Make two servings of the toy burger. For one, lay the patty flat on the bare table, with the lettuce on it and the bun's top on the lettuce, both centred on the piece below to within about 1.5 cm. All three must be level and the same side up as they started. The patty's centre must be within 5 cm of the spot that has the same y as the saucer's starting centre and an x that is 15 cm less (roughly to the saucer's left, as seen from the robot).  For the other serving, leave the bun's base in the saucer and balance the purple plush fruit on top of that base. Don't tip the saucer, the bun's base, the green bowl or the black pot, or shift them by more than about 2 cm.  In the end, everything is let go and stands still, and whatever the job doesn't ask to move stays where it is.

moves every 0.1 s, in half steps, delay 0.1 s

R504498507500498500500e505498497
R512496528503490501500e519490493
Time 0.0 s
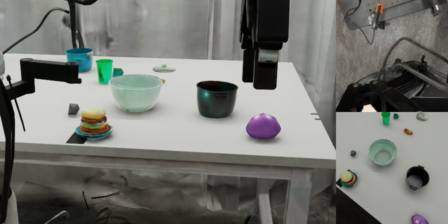C520 R523538364497598479506521598088e412456341

R525490563505476502500e545480486
R541484607508460503500e576468482
R554480654512446505500e610458482
R557482696515436508500e642452493
R556490734517426512500e670452512
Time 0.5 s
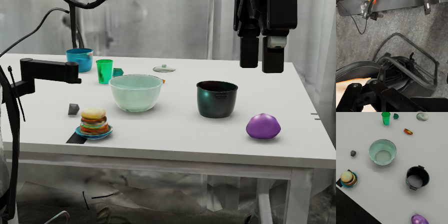C520 R527536378501598482487518598088e420454339

R545502769519418515500e689460541
R534508703514440513500e650472543
R517520723512438514500e653486571
R494534752512430514500e649500599
R492524701510444511500e614504583
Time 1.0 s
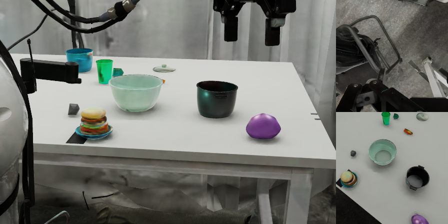C520 R530537419502600491447509584088e444448344

R464542738510436511500e613520613
R435562764510428511500e603536641
R447548709509444509500e577534616
R408570735506438508500e564550643
R375588745506432508500e542568663
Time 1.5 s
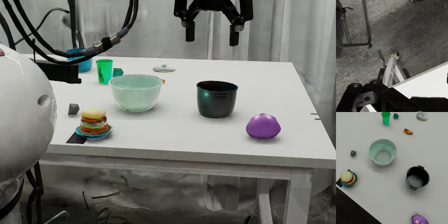C520 R519547460500600496418502557088e461451362

R404568690505446506500e528558630
R368588699505442504500e508574644
R347602697505438502500e486588649
R386574650505452502500e484572614
R356590649504450500500e466584618
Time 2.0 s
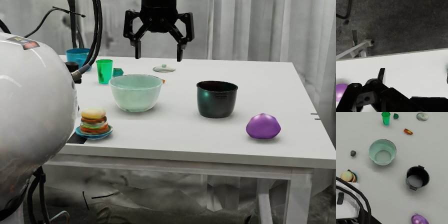C520 R492563495498600497403499523088e463462385

R344594640504448500500e453590611
R328600634506444499500e440596607
R329598618506448499500e434596596
R358584592505458497500e441584577
R410556566504470498500e457564553
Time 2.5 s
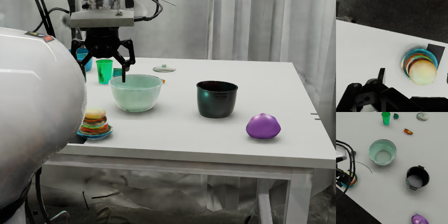C520 R460582515499600498400499491088e455475403

R463524546504482500500e478540531
R498502532504490500500
R513490525504494500500
R512488519
R505490513
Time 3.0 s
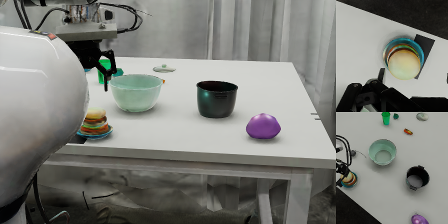C520 R451588521501600499402501482088e450482408

R501492511
R500496509
R498498505
hold
hold
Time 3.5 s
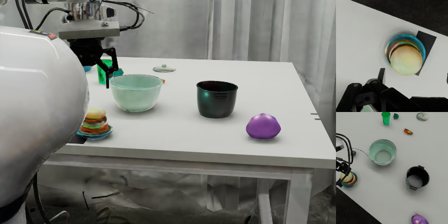C520 R452587522500600500402500480088e450483409

hold
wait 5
R503510501
R506522504
R510542506
R512560510
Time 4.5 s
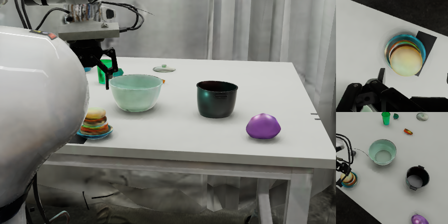C520 R452588522501600499402500480088e450484409

R509566513
R507568514
R505548513
R504538512
R502532513
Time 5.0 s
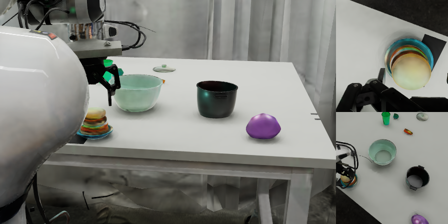C520 R453599522501600498402501480088e450488412

R501524511
R503524510
R503524510
R503524510
R503518510
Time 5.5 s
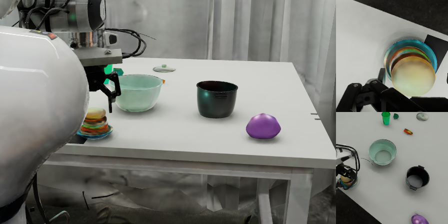C520 R453604523501600498402501480088e450491414

R503518510
R502518508
R502514508
R502512508
R502510508
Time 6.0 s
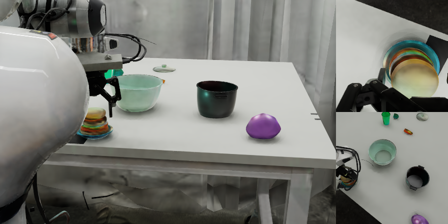C520 R453607523501600498402501480088e450492414

R502508508
R502506508
R502504508
R502502508
R501502506
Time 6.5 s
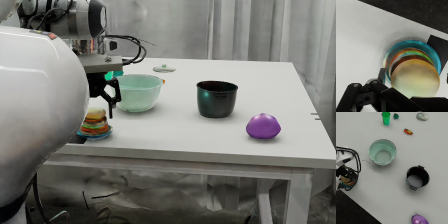C520 R453607523501600499402501480088e450493415

R502502504
hold
hold
R496500500
R496500500
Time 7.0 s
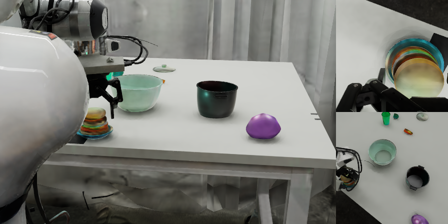C520 R454608524501600500402501480088e451493415

R496500500
hold
hold
hold
hold
R500500500500502500460
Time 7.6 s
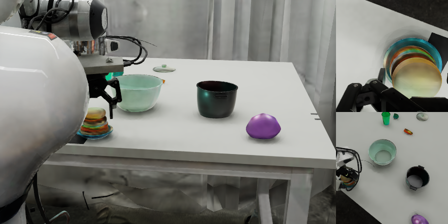C520 R453608524500600500402500480088e451493415

R500500500500502500460
R500500500500502500460
R500500500500500500460
R500500500500500500460
R499500498500500500460
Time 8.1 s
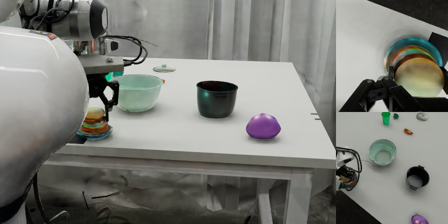C520 R453608524500600500402500480065e451493415

R499500498500500500460
R499500498500500500460
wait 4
R499488498
R499476498
R474464497
R451454496
R425458493
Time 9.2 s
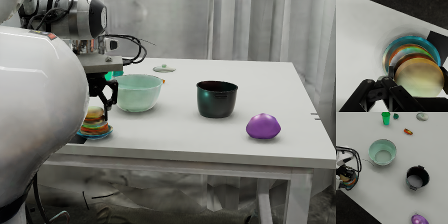C520 R452607525500600501402500480065e450493415

R409468488
R408478482496504497490
R409486479495504496490
R411490480495504496490
R418492481495504496490
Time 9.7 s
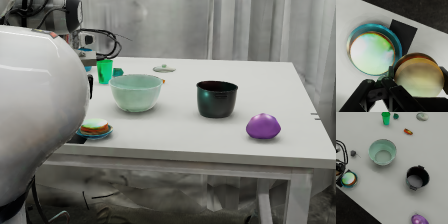C520 R435604525498600502402498479065e445491414

R421506482495504496490
R431516483495504496490
R440526488495504494490
R461524493496504493490
R479528497497502495490
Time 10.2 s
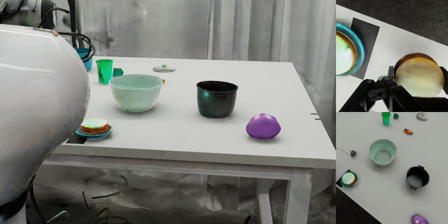C520 R420606523497600501402498480065e440492414

R492528502499502494490
R498528505499502494490
R497528508502502495490
R496524509502502495490
R496516509502502495490
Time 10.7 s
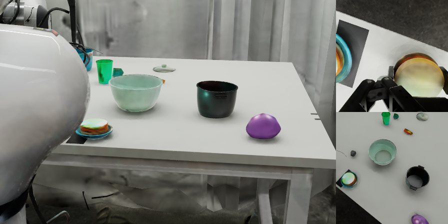C520 R417611521498600499402497479065e438495415

R497514508502502495490
R498514510502502495490
R499516507502504495490
R499516507502504495490
R499510507502502495490
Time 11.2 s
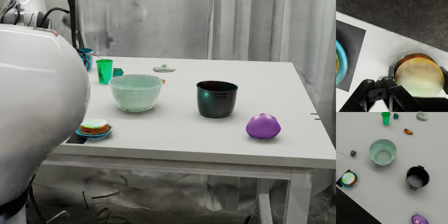C520 R417614522497600499402497480065e438497416

R499506507502502495490
R500500509502502495490
R500498509502502495490
R499498507502502495490
R499500507502502495490
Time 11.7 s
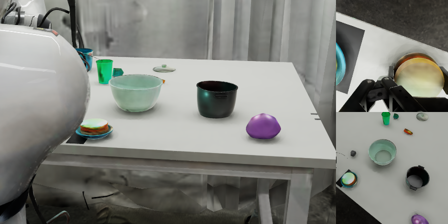C520 R417615522497600499402497480065e438498416

R500500504501502493490
R504500503501500493490
R506500504
R507500501
R506500499
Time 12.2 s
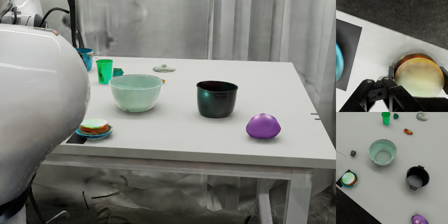C520 R416616523500600500402500481065e437499416

R505500497
R503500496
R501498497
R500498496
hold
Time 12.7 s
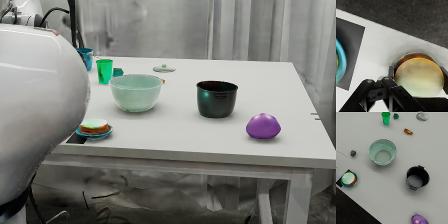C520 R417616523501600500402501481065e436499416

hold
hold
hold
R499498498498500501514
R499498498498500501507
R500498500501500502507
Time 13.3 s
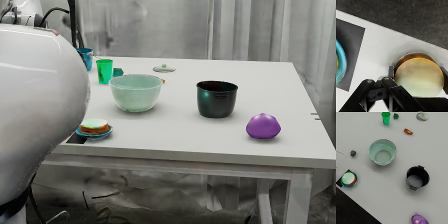C520 R417616523501600500402501481068e436499416

hold
hold
hold
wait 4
R496488502501500502505
R495474503498500501505
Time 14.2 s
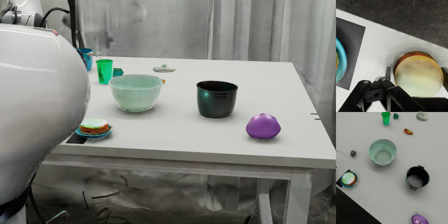C520 R417615523501600500402501481073e436499416

R494474501
R496476500
R495484496
R496490493
R496492493
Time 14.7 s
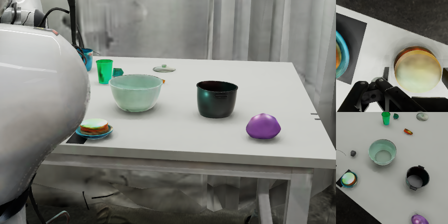C520 R417613524500600501402501481077e436498416

R495492496
R496492497
R497496499
hold
hold
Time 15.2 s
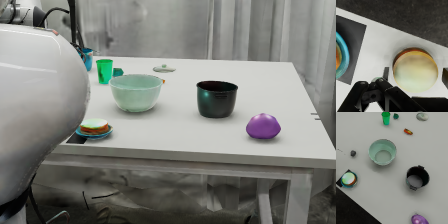C520 R416612523501600499402500480077e436498416

hold
hold
R500502500501500502460
R500502500501500502460
R500502500501500502460
R500502500501500502460
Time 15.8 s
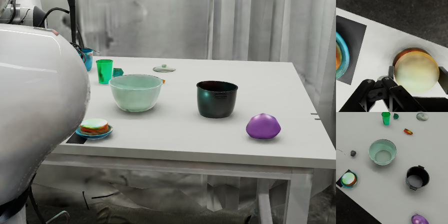C520 R416612523500600499402500481062e436498416

R500504500501500502460
R500504500500500500460
R499504498500500500460
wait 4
R500492500
R500480500
R512456501
R525432501
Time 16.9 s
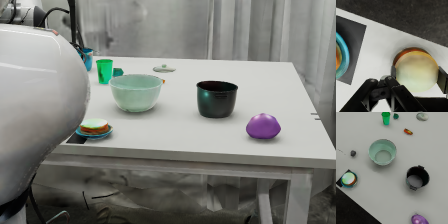C520 R416611523500600499402500481059e437497416

R554428500
R579434496
R588450491
R595468488
R597478487
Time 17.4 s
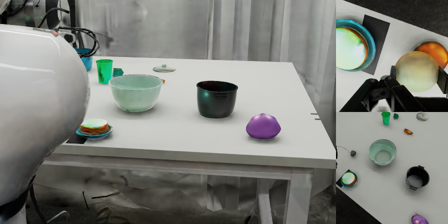C520 R426603526500600501402500482059e441493414

R590484488
R588486489
R583486491
R574486491
R556486492
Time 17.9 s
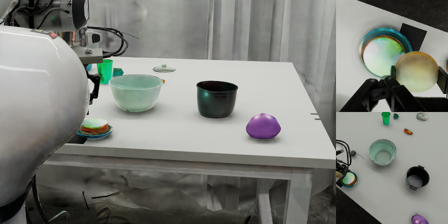C520 R443603525499600500402499482059e447492414

R544492493
R535496494
R531500495
R529500496
R527502500
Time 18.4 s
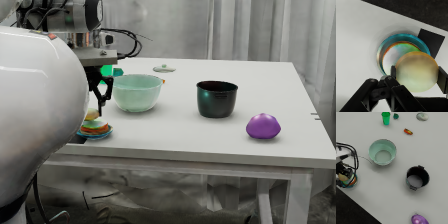C520 R450604524499600499402499482059e450492414

R521500501
R515504503
R510508506
R508512507
R508514507
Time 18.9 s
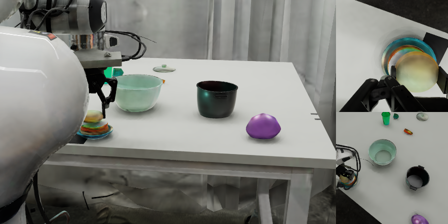C520 R452605523499600498402499482059e451492414

R508510507
R509506509
R507500510
R507498510
R507498510
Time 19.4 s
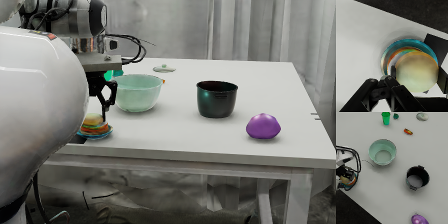C520 R452607523499600498402499482059e451493415

R507498510
R506498508
R505498506
R501498506
R498498505
R497500504
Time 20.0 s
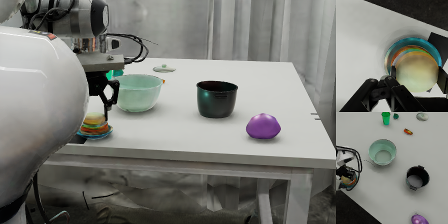C520 R453606524500600499402500481059e451493415

R497500504
hold
hold
hold
hold
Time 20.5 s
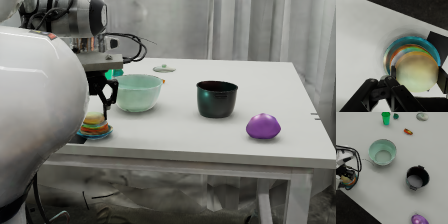C520 R453606524500600500402500481059e451493415

hold
hold
hold
hold
hold
R499498498500500500514
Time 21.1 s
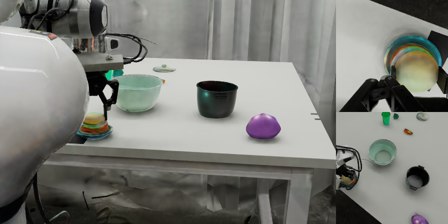C520 R453607525500600500402500481059e451493415

R499498498500500500507
R499498498500500500507
hold
hold
hold
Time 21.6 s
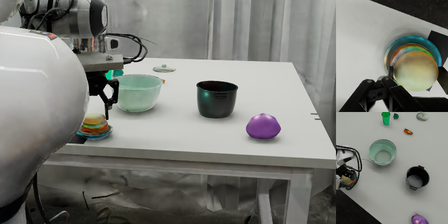C520 R453607525500600500402500481065e451493415

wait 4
R501506497500500500520
R501512497500500500520
R500518496500500500518
R500524496500500500509
R500528496
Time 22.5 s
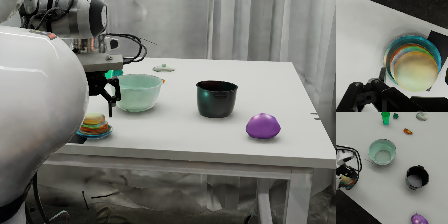C520 R453607524500600499402500481086e451493415

R501530497
R501524497
R502518499
R502512499
R502508499
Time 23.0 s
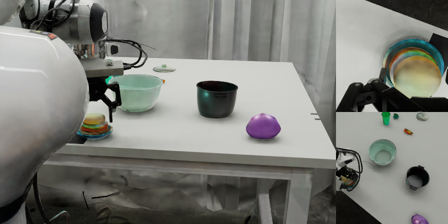C520 R453610524500600499402500481086e451495416

R502508499
R502508499
R502508499
R501506497
hold
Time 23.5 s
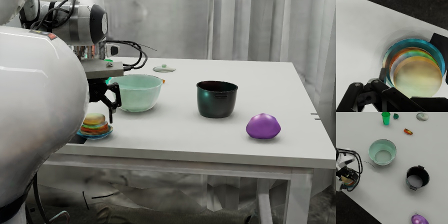C520 R453611524500600500402500481086e451495416

hold
hold
hold
hold
R500498500500500500460
R500498500500500500460
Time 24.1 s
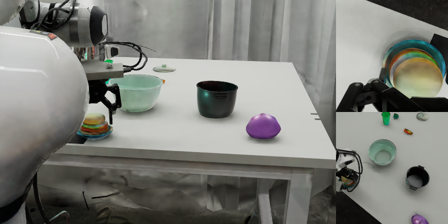C520 R453611524500600500402500481085e451495416

R500498500500500500460
R500498500500500500460
R502498499500500500460
R502498499500500500460
R500498500500500500460
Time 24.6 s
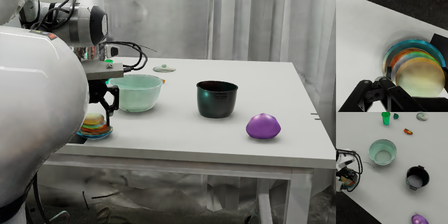C520 R453611524500600500402500481071e451495416

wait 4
R497486499
R496472500
R468464498
R437460496
R436468490
R423482485
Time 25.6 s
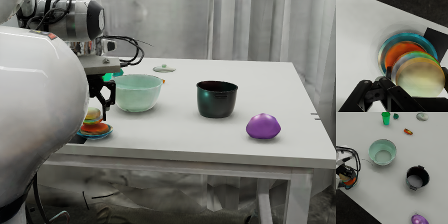C520 R449607525499600502402500480071e450493415

R417492482
R410498481495504498490
R433500483496504497490
R431500483495504496490
R432502485495504496490
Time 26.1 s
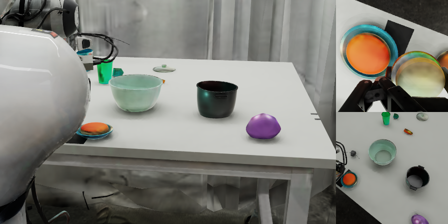C520 R434606525498600502402499479071e444492414

R428502487495502496490
R440504488495502496490
R449510492495502496490
R462516495497504495490
R470522498497504495490
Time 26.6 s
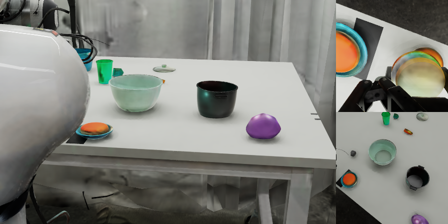C520 R421606523498600501402498479071e439493414

R473524500497504495490
R477524503
R483520506
R489520510
R495522512
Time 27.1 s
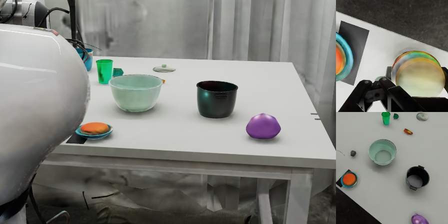C520 R417609521498600500402498480071e438493414

R498526514
R498528514
R497524517
R497518517
R497512517
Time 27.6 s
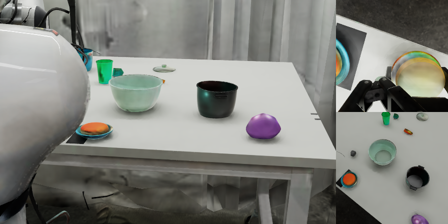C520 R417611520498600499402498480071e437495415

R497510517
R497508517
R497510517
R497510515
R498508510
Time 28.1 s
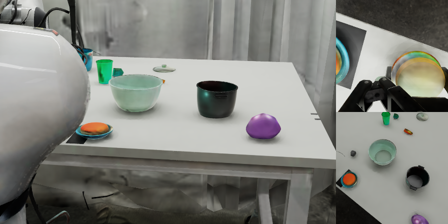C520 R416612522499600500402499481071e437496415

R501504506
hold
R504498500
R504496495
R504496494
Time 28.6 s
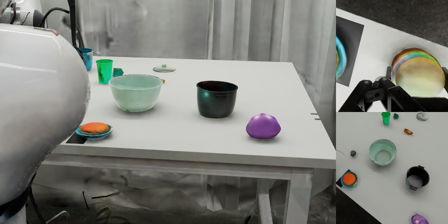C520 R416613523500600501402500481071e436498416

R501498493
R501498493
R500496496
R500496496
R501496497
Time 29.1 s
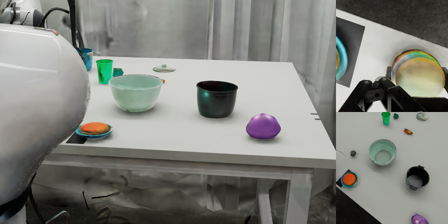C520 R416613523501600500402501481071e436498416

R501496497
R501496497
R501496497
R499496498
R499496498
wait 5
R499502498501498502514
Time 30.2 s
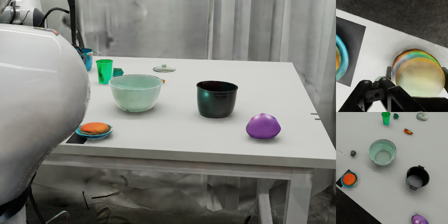C520 R416613523501600500402501481071e436498416

R499502498501498502509
R499502498501500502509
hold
hold
hold
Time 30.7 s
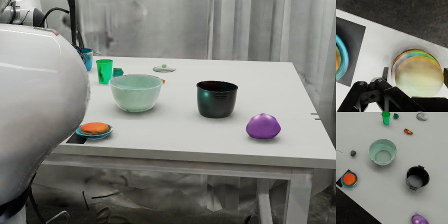C520 R416613523501600500402501481079e436498416

hold
hold
hold
hold
hold
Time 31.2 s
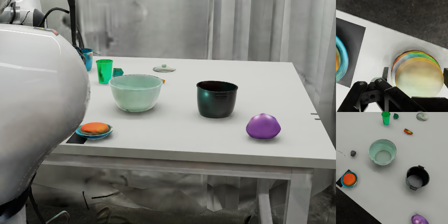C520 R416613523501600500402501481079e436497416

R500486500498500501509
R500472500498500501509
R499438498498498501507
R500408496
R527388491
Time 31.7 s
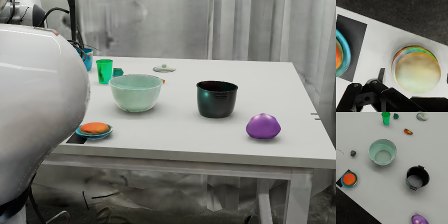C520 R416609524500600502402501481088e437495415

R551378485
R580412482
R597448480496496500500
R604480479496496500500
R575498480496496500500
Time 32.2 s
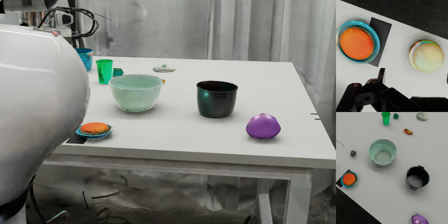C520 R427591524500600502402501481088e441486410

R571504484496488497500
R572502488498480496500
R584500493502474495500
R570498496502480495500
R579498496503476492500
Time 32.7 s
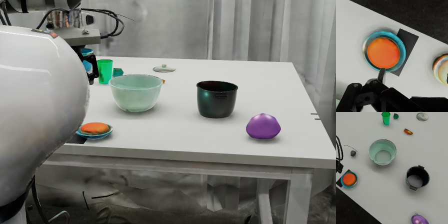C520 R441591521501600500404501473088e447483409

R583498496502472490500
R595498497504466489500
R578498499504472489500
R582498499504472489500
R586498497504470489500
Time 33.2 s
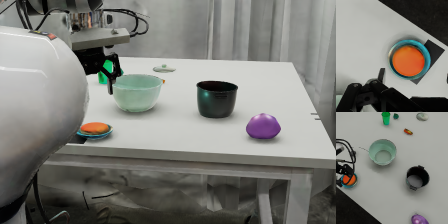C520 R456591520503600502409504459088e451481407

R595498497503466487500
R577498497502472490500
R580498498504472489500
R583498500504470489500
R594498499503466487500
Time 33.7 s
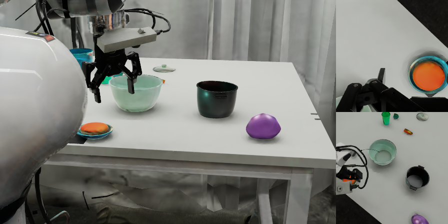C520 R470592519506600505417508445088e456480406

R576498500502472490500
R580498499502472490500
R583498500504468489500
R592496500504464489500
R572496501502472490500
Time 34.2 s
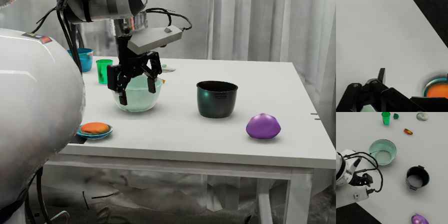C520 R485592518509599508428512431088e461479405

R576496500502472490500
R578496503504470489500
R589498502504464489500
R571498502503472492500
R575498502503472492500
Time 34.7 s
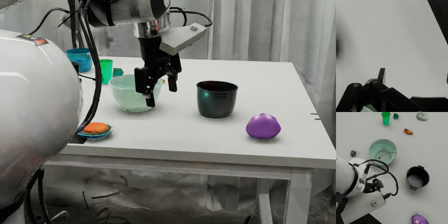C520 R500592517512599511442516420088e466479404

R579500505503470492500
R590500506504464489500
R573502508503472492500
R578506508503472492500
R581508510503470492500
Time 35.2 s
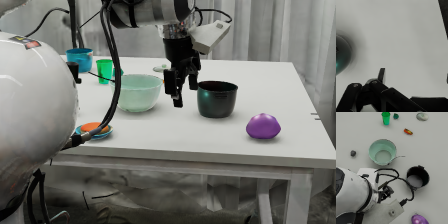C520 R514590515513598515456519412088e472479402

R591510512504466489500
R575510516503472492500
R581512517503472492500
R587510521503468492500
R599510524504466489500
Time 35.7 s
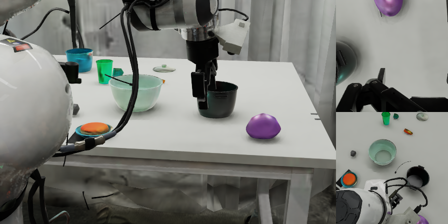C520 R527590513514597518472522406088e478480400

R585510526504474491500
R590512526504476491500
R588512527504478494500
R589512529504478494500
R577510528502484495500
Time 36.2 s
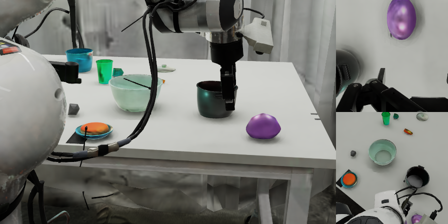C520 R541590512514596522487524404088e485483399

R569512525503488496500
R560512526501492497500
R553512525501494497500
R549512522
R544512520
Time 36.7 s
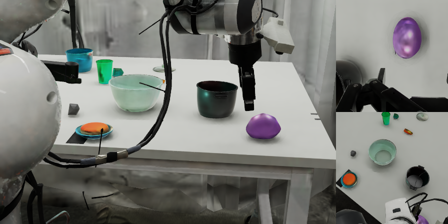C520 R551590512515596524493526404088e489486399

R536510518
R533510517
R533510517
R533510517
R535512516
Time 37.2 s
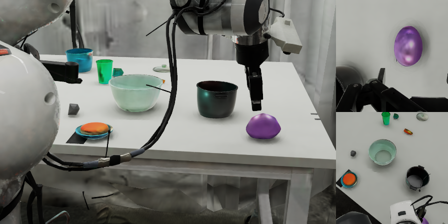C520 R555590513516596525494526404088e491488399

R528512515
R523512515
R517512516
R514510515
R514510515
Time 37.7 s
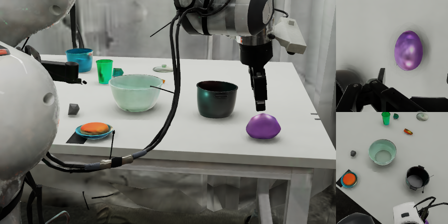C520 R557591513516596525494526404088e492490399

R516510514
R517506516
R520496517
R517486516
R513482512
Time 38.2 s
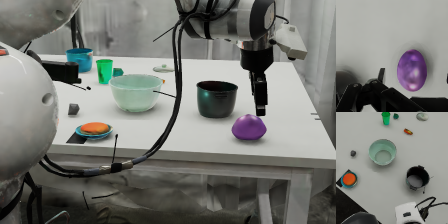C520 R558594514514596523494524403088e493493400

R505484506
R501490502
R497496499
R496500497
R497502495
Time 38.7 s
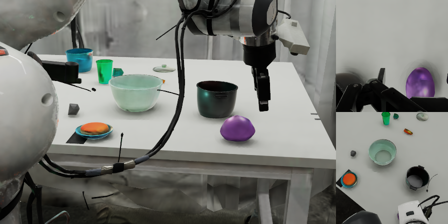C520 R559592515515596524495526403088e493494401

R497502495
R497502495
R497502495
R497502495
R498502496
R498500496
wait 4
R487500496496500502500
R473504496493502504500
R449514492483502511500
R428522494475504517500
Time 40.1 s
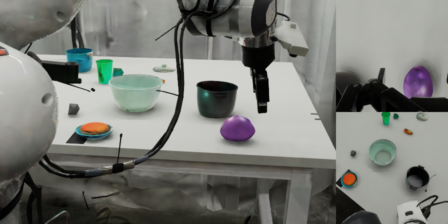C520 R558593514514597522495523403088e493494401

R428532499475506517500
R442540509480506514500
R466538517489506510500
R487548522496506506500
R500550522500506504500
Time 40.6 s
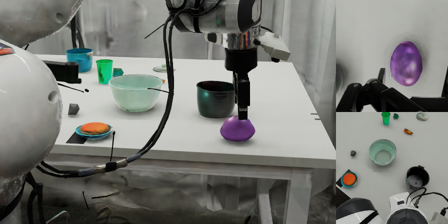C520 R546599511506599508493509401088e491496404

R505544522502506504500
R506538524502506504500
R506532526
R505528527
R504524525
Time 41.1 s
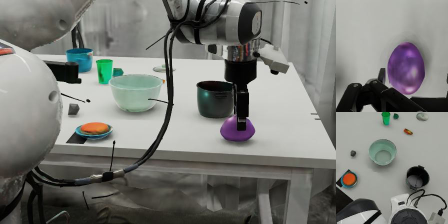C520 R546605511505600507493507401088e492500405

R504524525
R502524526
R502522526
R502520526
R504518525
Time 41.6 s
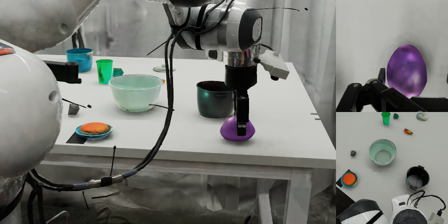C520 R546609511504600507492507401088e492503406

R504514525
R504510525504504500500
R504508525506504499500
R503508523505504497500
R502506521
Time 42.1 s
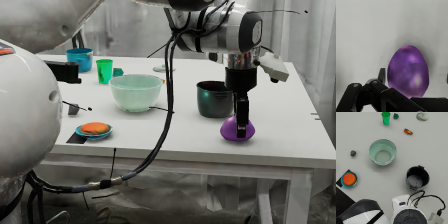C520 R546610512504600507492507401088e492504407

R502504517
R503502510
R505500504
hold
hold
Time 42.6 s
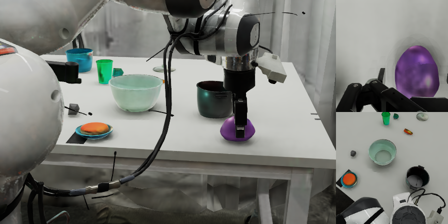C520 R546611515506599509491509401088e492507408

hold
hold
hold
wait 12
R498498496499498503460
R498498496499498503460
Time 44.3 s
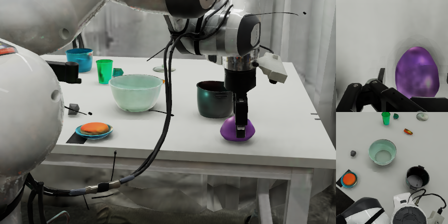C520 R547611515505599509490509401087e492507408

R499498498498498501460
R501498497498498501460
R501498497498500501460
R501498497498500501460
R501498497498500501460
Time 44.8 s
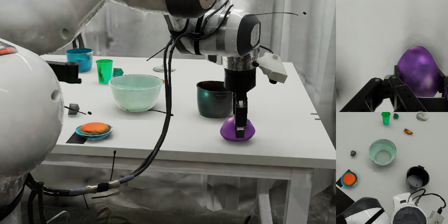C520 R547611515505599509491509401050e492507408

R501498497498500501460
R501498497500500500460
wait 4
R500484500
R500470500
R480444501
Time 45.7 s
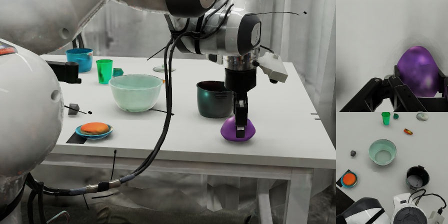C520 R547610514505600509491509401050e492506407

R461422502
R429432502
R406450501
R390472500
R412488495
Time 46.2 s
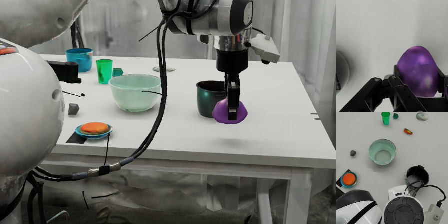C520 R539599517505599510493510401050e489499406

R415496496
R417500500501506497490
R409500501501506497490
R425500502501506497490
R421498504503506496490
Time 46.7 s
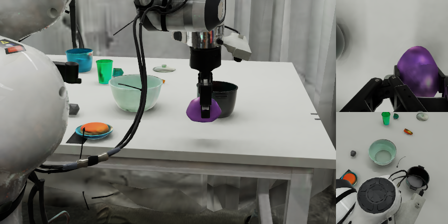C520 R523599517503600507493508401050e483492406

R420496505503506496490
R411496507504506495490
R427496506504506495490
R424496505504506495490
R420496505502504495490
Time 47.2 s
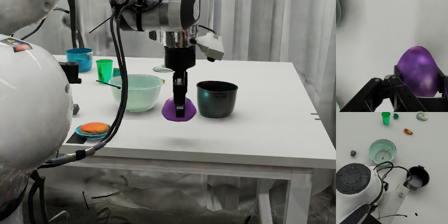C520 R508599518502600507493508401050e478489407

R411498507502504495490
R429496507504504494490
R428496508504504494490
R426496509504504494490
R415498509504506494490
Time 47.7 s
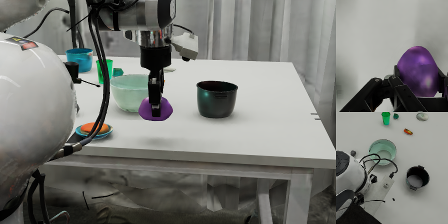C520 R494599519501600507493507400050e472486407

R433498509505504493490
R427498510505504493490
R424496509505504493490
R416496511504504494490
R431496510504504494490
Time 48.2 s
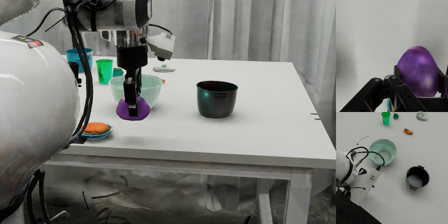C520 R479599521502600507493507401050e467485408

R429496511504504494490
R427498510504504494490
R424498509504504494490
R435498508504504494490
R444504508504504494490
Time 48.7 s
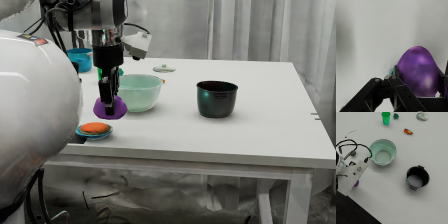C520 R464599522502600507493507401050e462484409

R454508507504506494490
R463510507504506494490
R468512507504504494490
R473512509504504494490
R480512510505504493490
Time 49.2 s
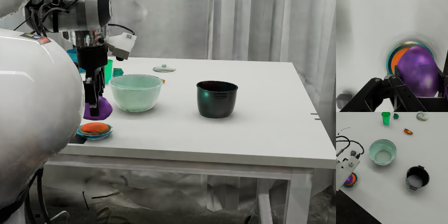C520 R456599522502600506492507401050e459484409

R488516511505504493490
R493522513506504495490
R496526513506504495490
R498530514506504495490
R499526516506504495490
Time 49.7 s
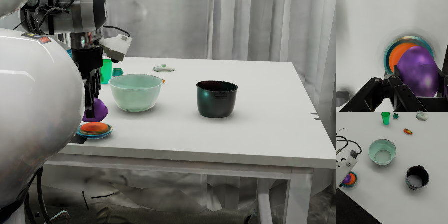C520 R454601522502600506492506400050e458485410

R499522516506504495490
R500516518506504495490
R500512518506504495490
R500510518506504495490
R500510518506504495490
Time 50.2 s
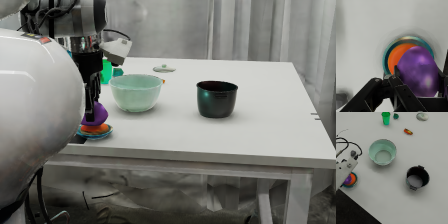C520 R454602522502600506492506401050e458486410

R499510516504502495490
R499508512
R500504509
R502500508
R501496506
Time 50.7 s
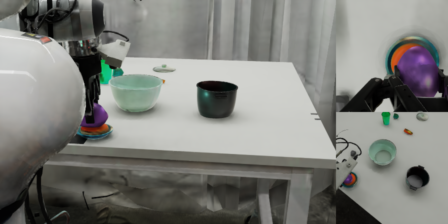C520 R454604523504600508491509401050e458486411

R503496505
hold
hold
hold
R498502496
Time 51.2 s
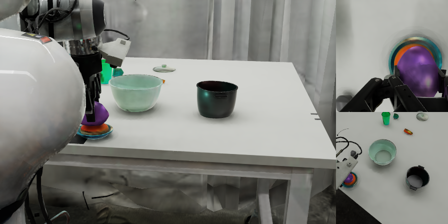C520 R454604524505599509491510401050e457487411

hold
hold
hold
hold
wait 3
R500498500500500500521
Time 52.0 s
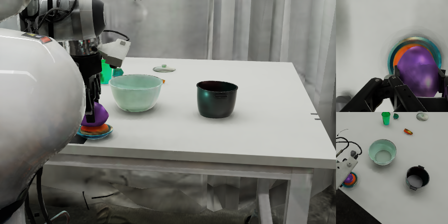C520 R454604524505600508491509401050e457487411

R500498500500500500521
R500498500500500500521
R499498498500500500515
R499500498500500500506
hold
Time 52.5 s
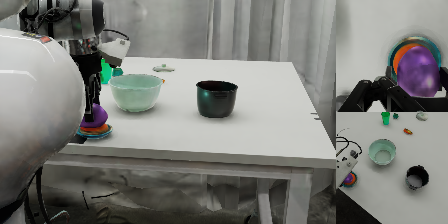C520 R454604524505600508491509401071e457487411

hold
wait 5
R501488497500500500517
R500478496500500500517
R499450494500500500515
R497424490500500500506
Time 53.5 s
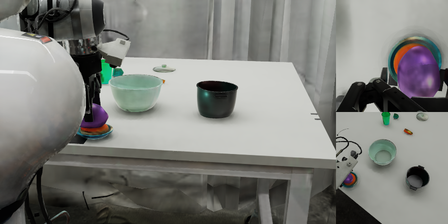C520 R454603524505600509491509401086e457486411

R494402488
R492392484
R491408482
R490428480
R491458482
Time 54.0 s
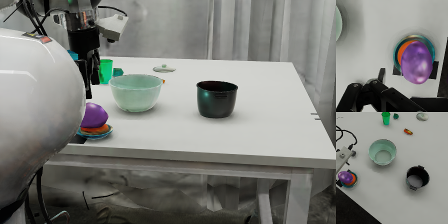C520 R454588524507599509491510401088e456480407

R491482482498500505500
R492494484498500505500
R492498484499500507500
R492498484499500507500
R493498486499500507500
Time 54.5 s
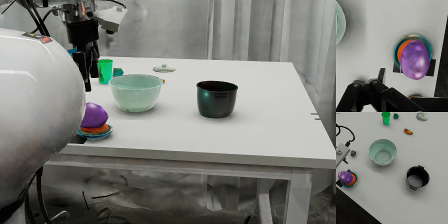C520 R454584524507599509491510401088e456478405

R494496488
R497494490
R500494496
hold
hold
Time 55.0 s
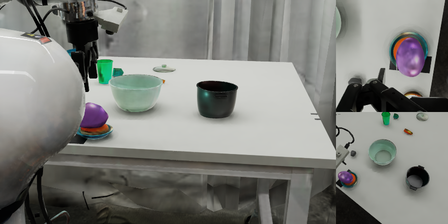C520 R453584522505600508491508401088e457477404

R500502504
R498504505
R498504505
R500502504
R500502504
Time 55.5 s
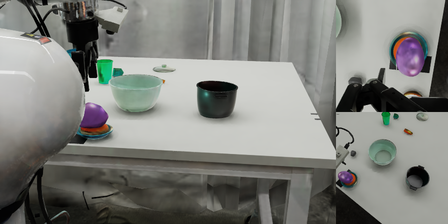C520 R453583522504600509491509401088e457477404

hold
hold
hold
hold
hold
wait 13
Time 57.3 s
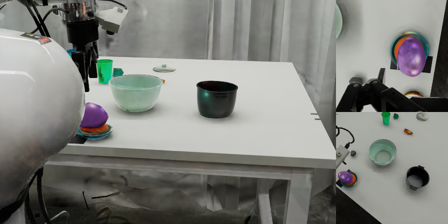C520 R453584522504600509491509401088e457477404

hold
hold
hold
hold
hold
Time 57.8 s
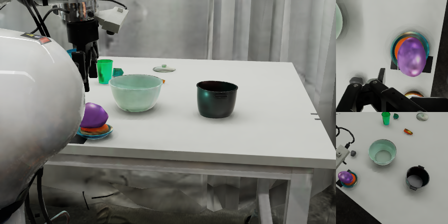C520 R453584522504600509491509401088e457477404

done
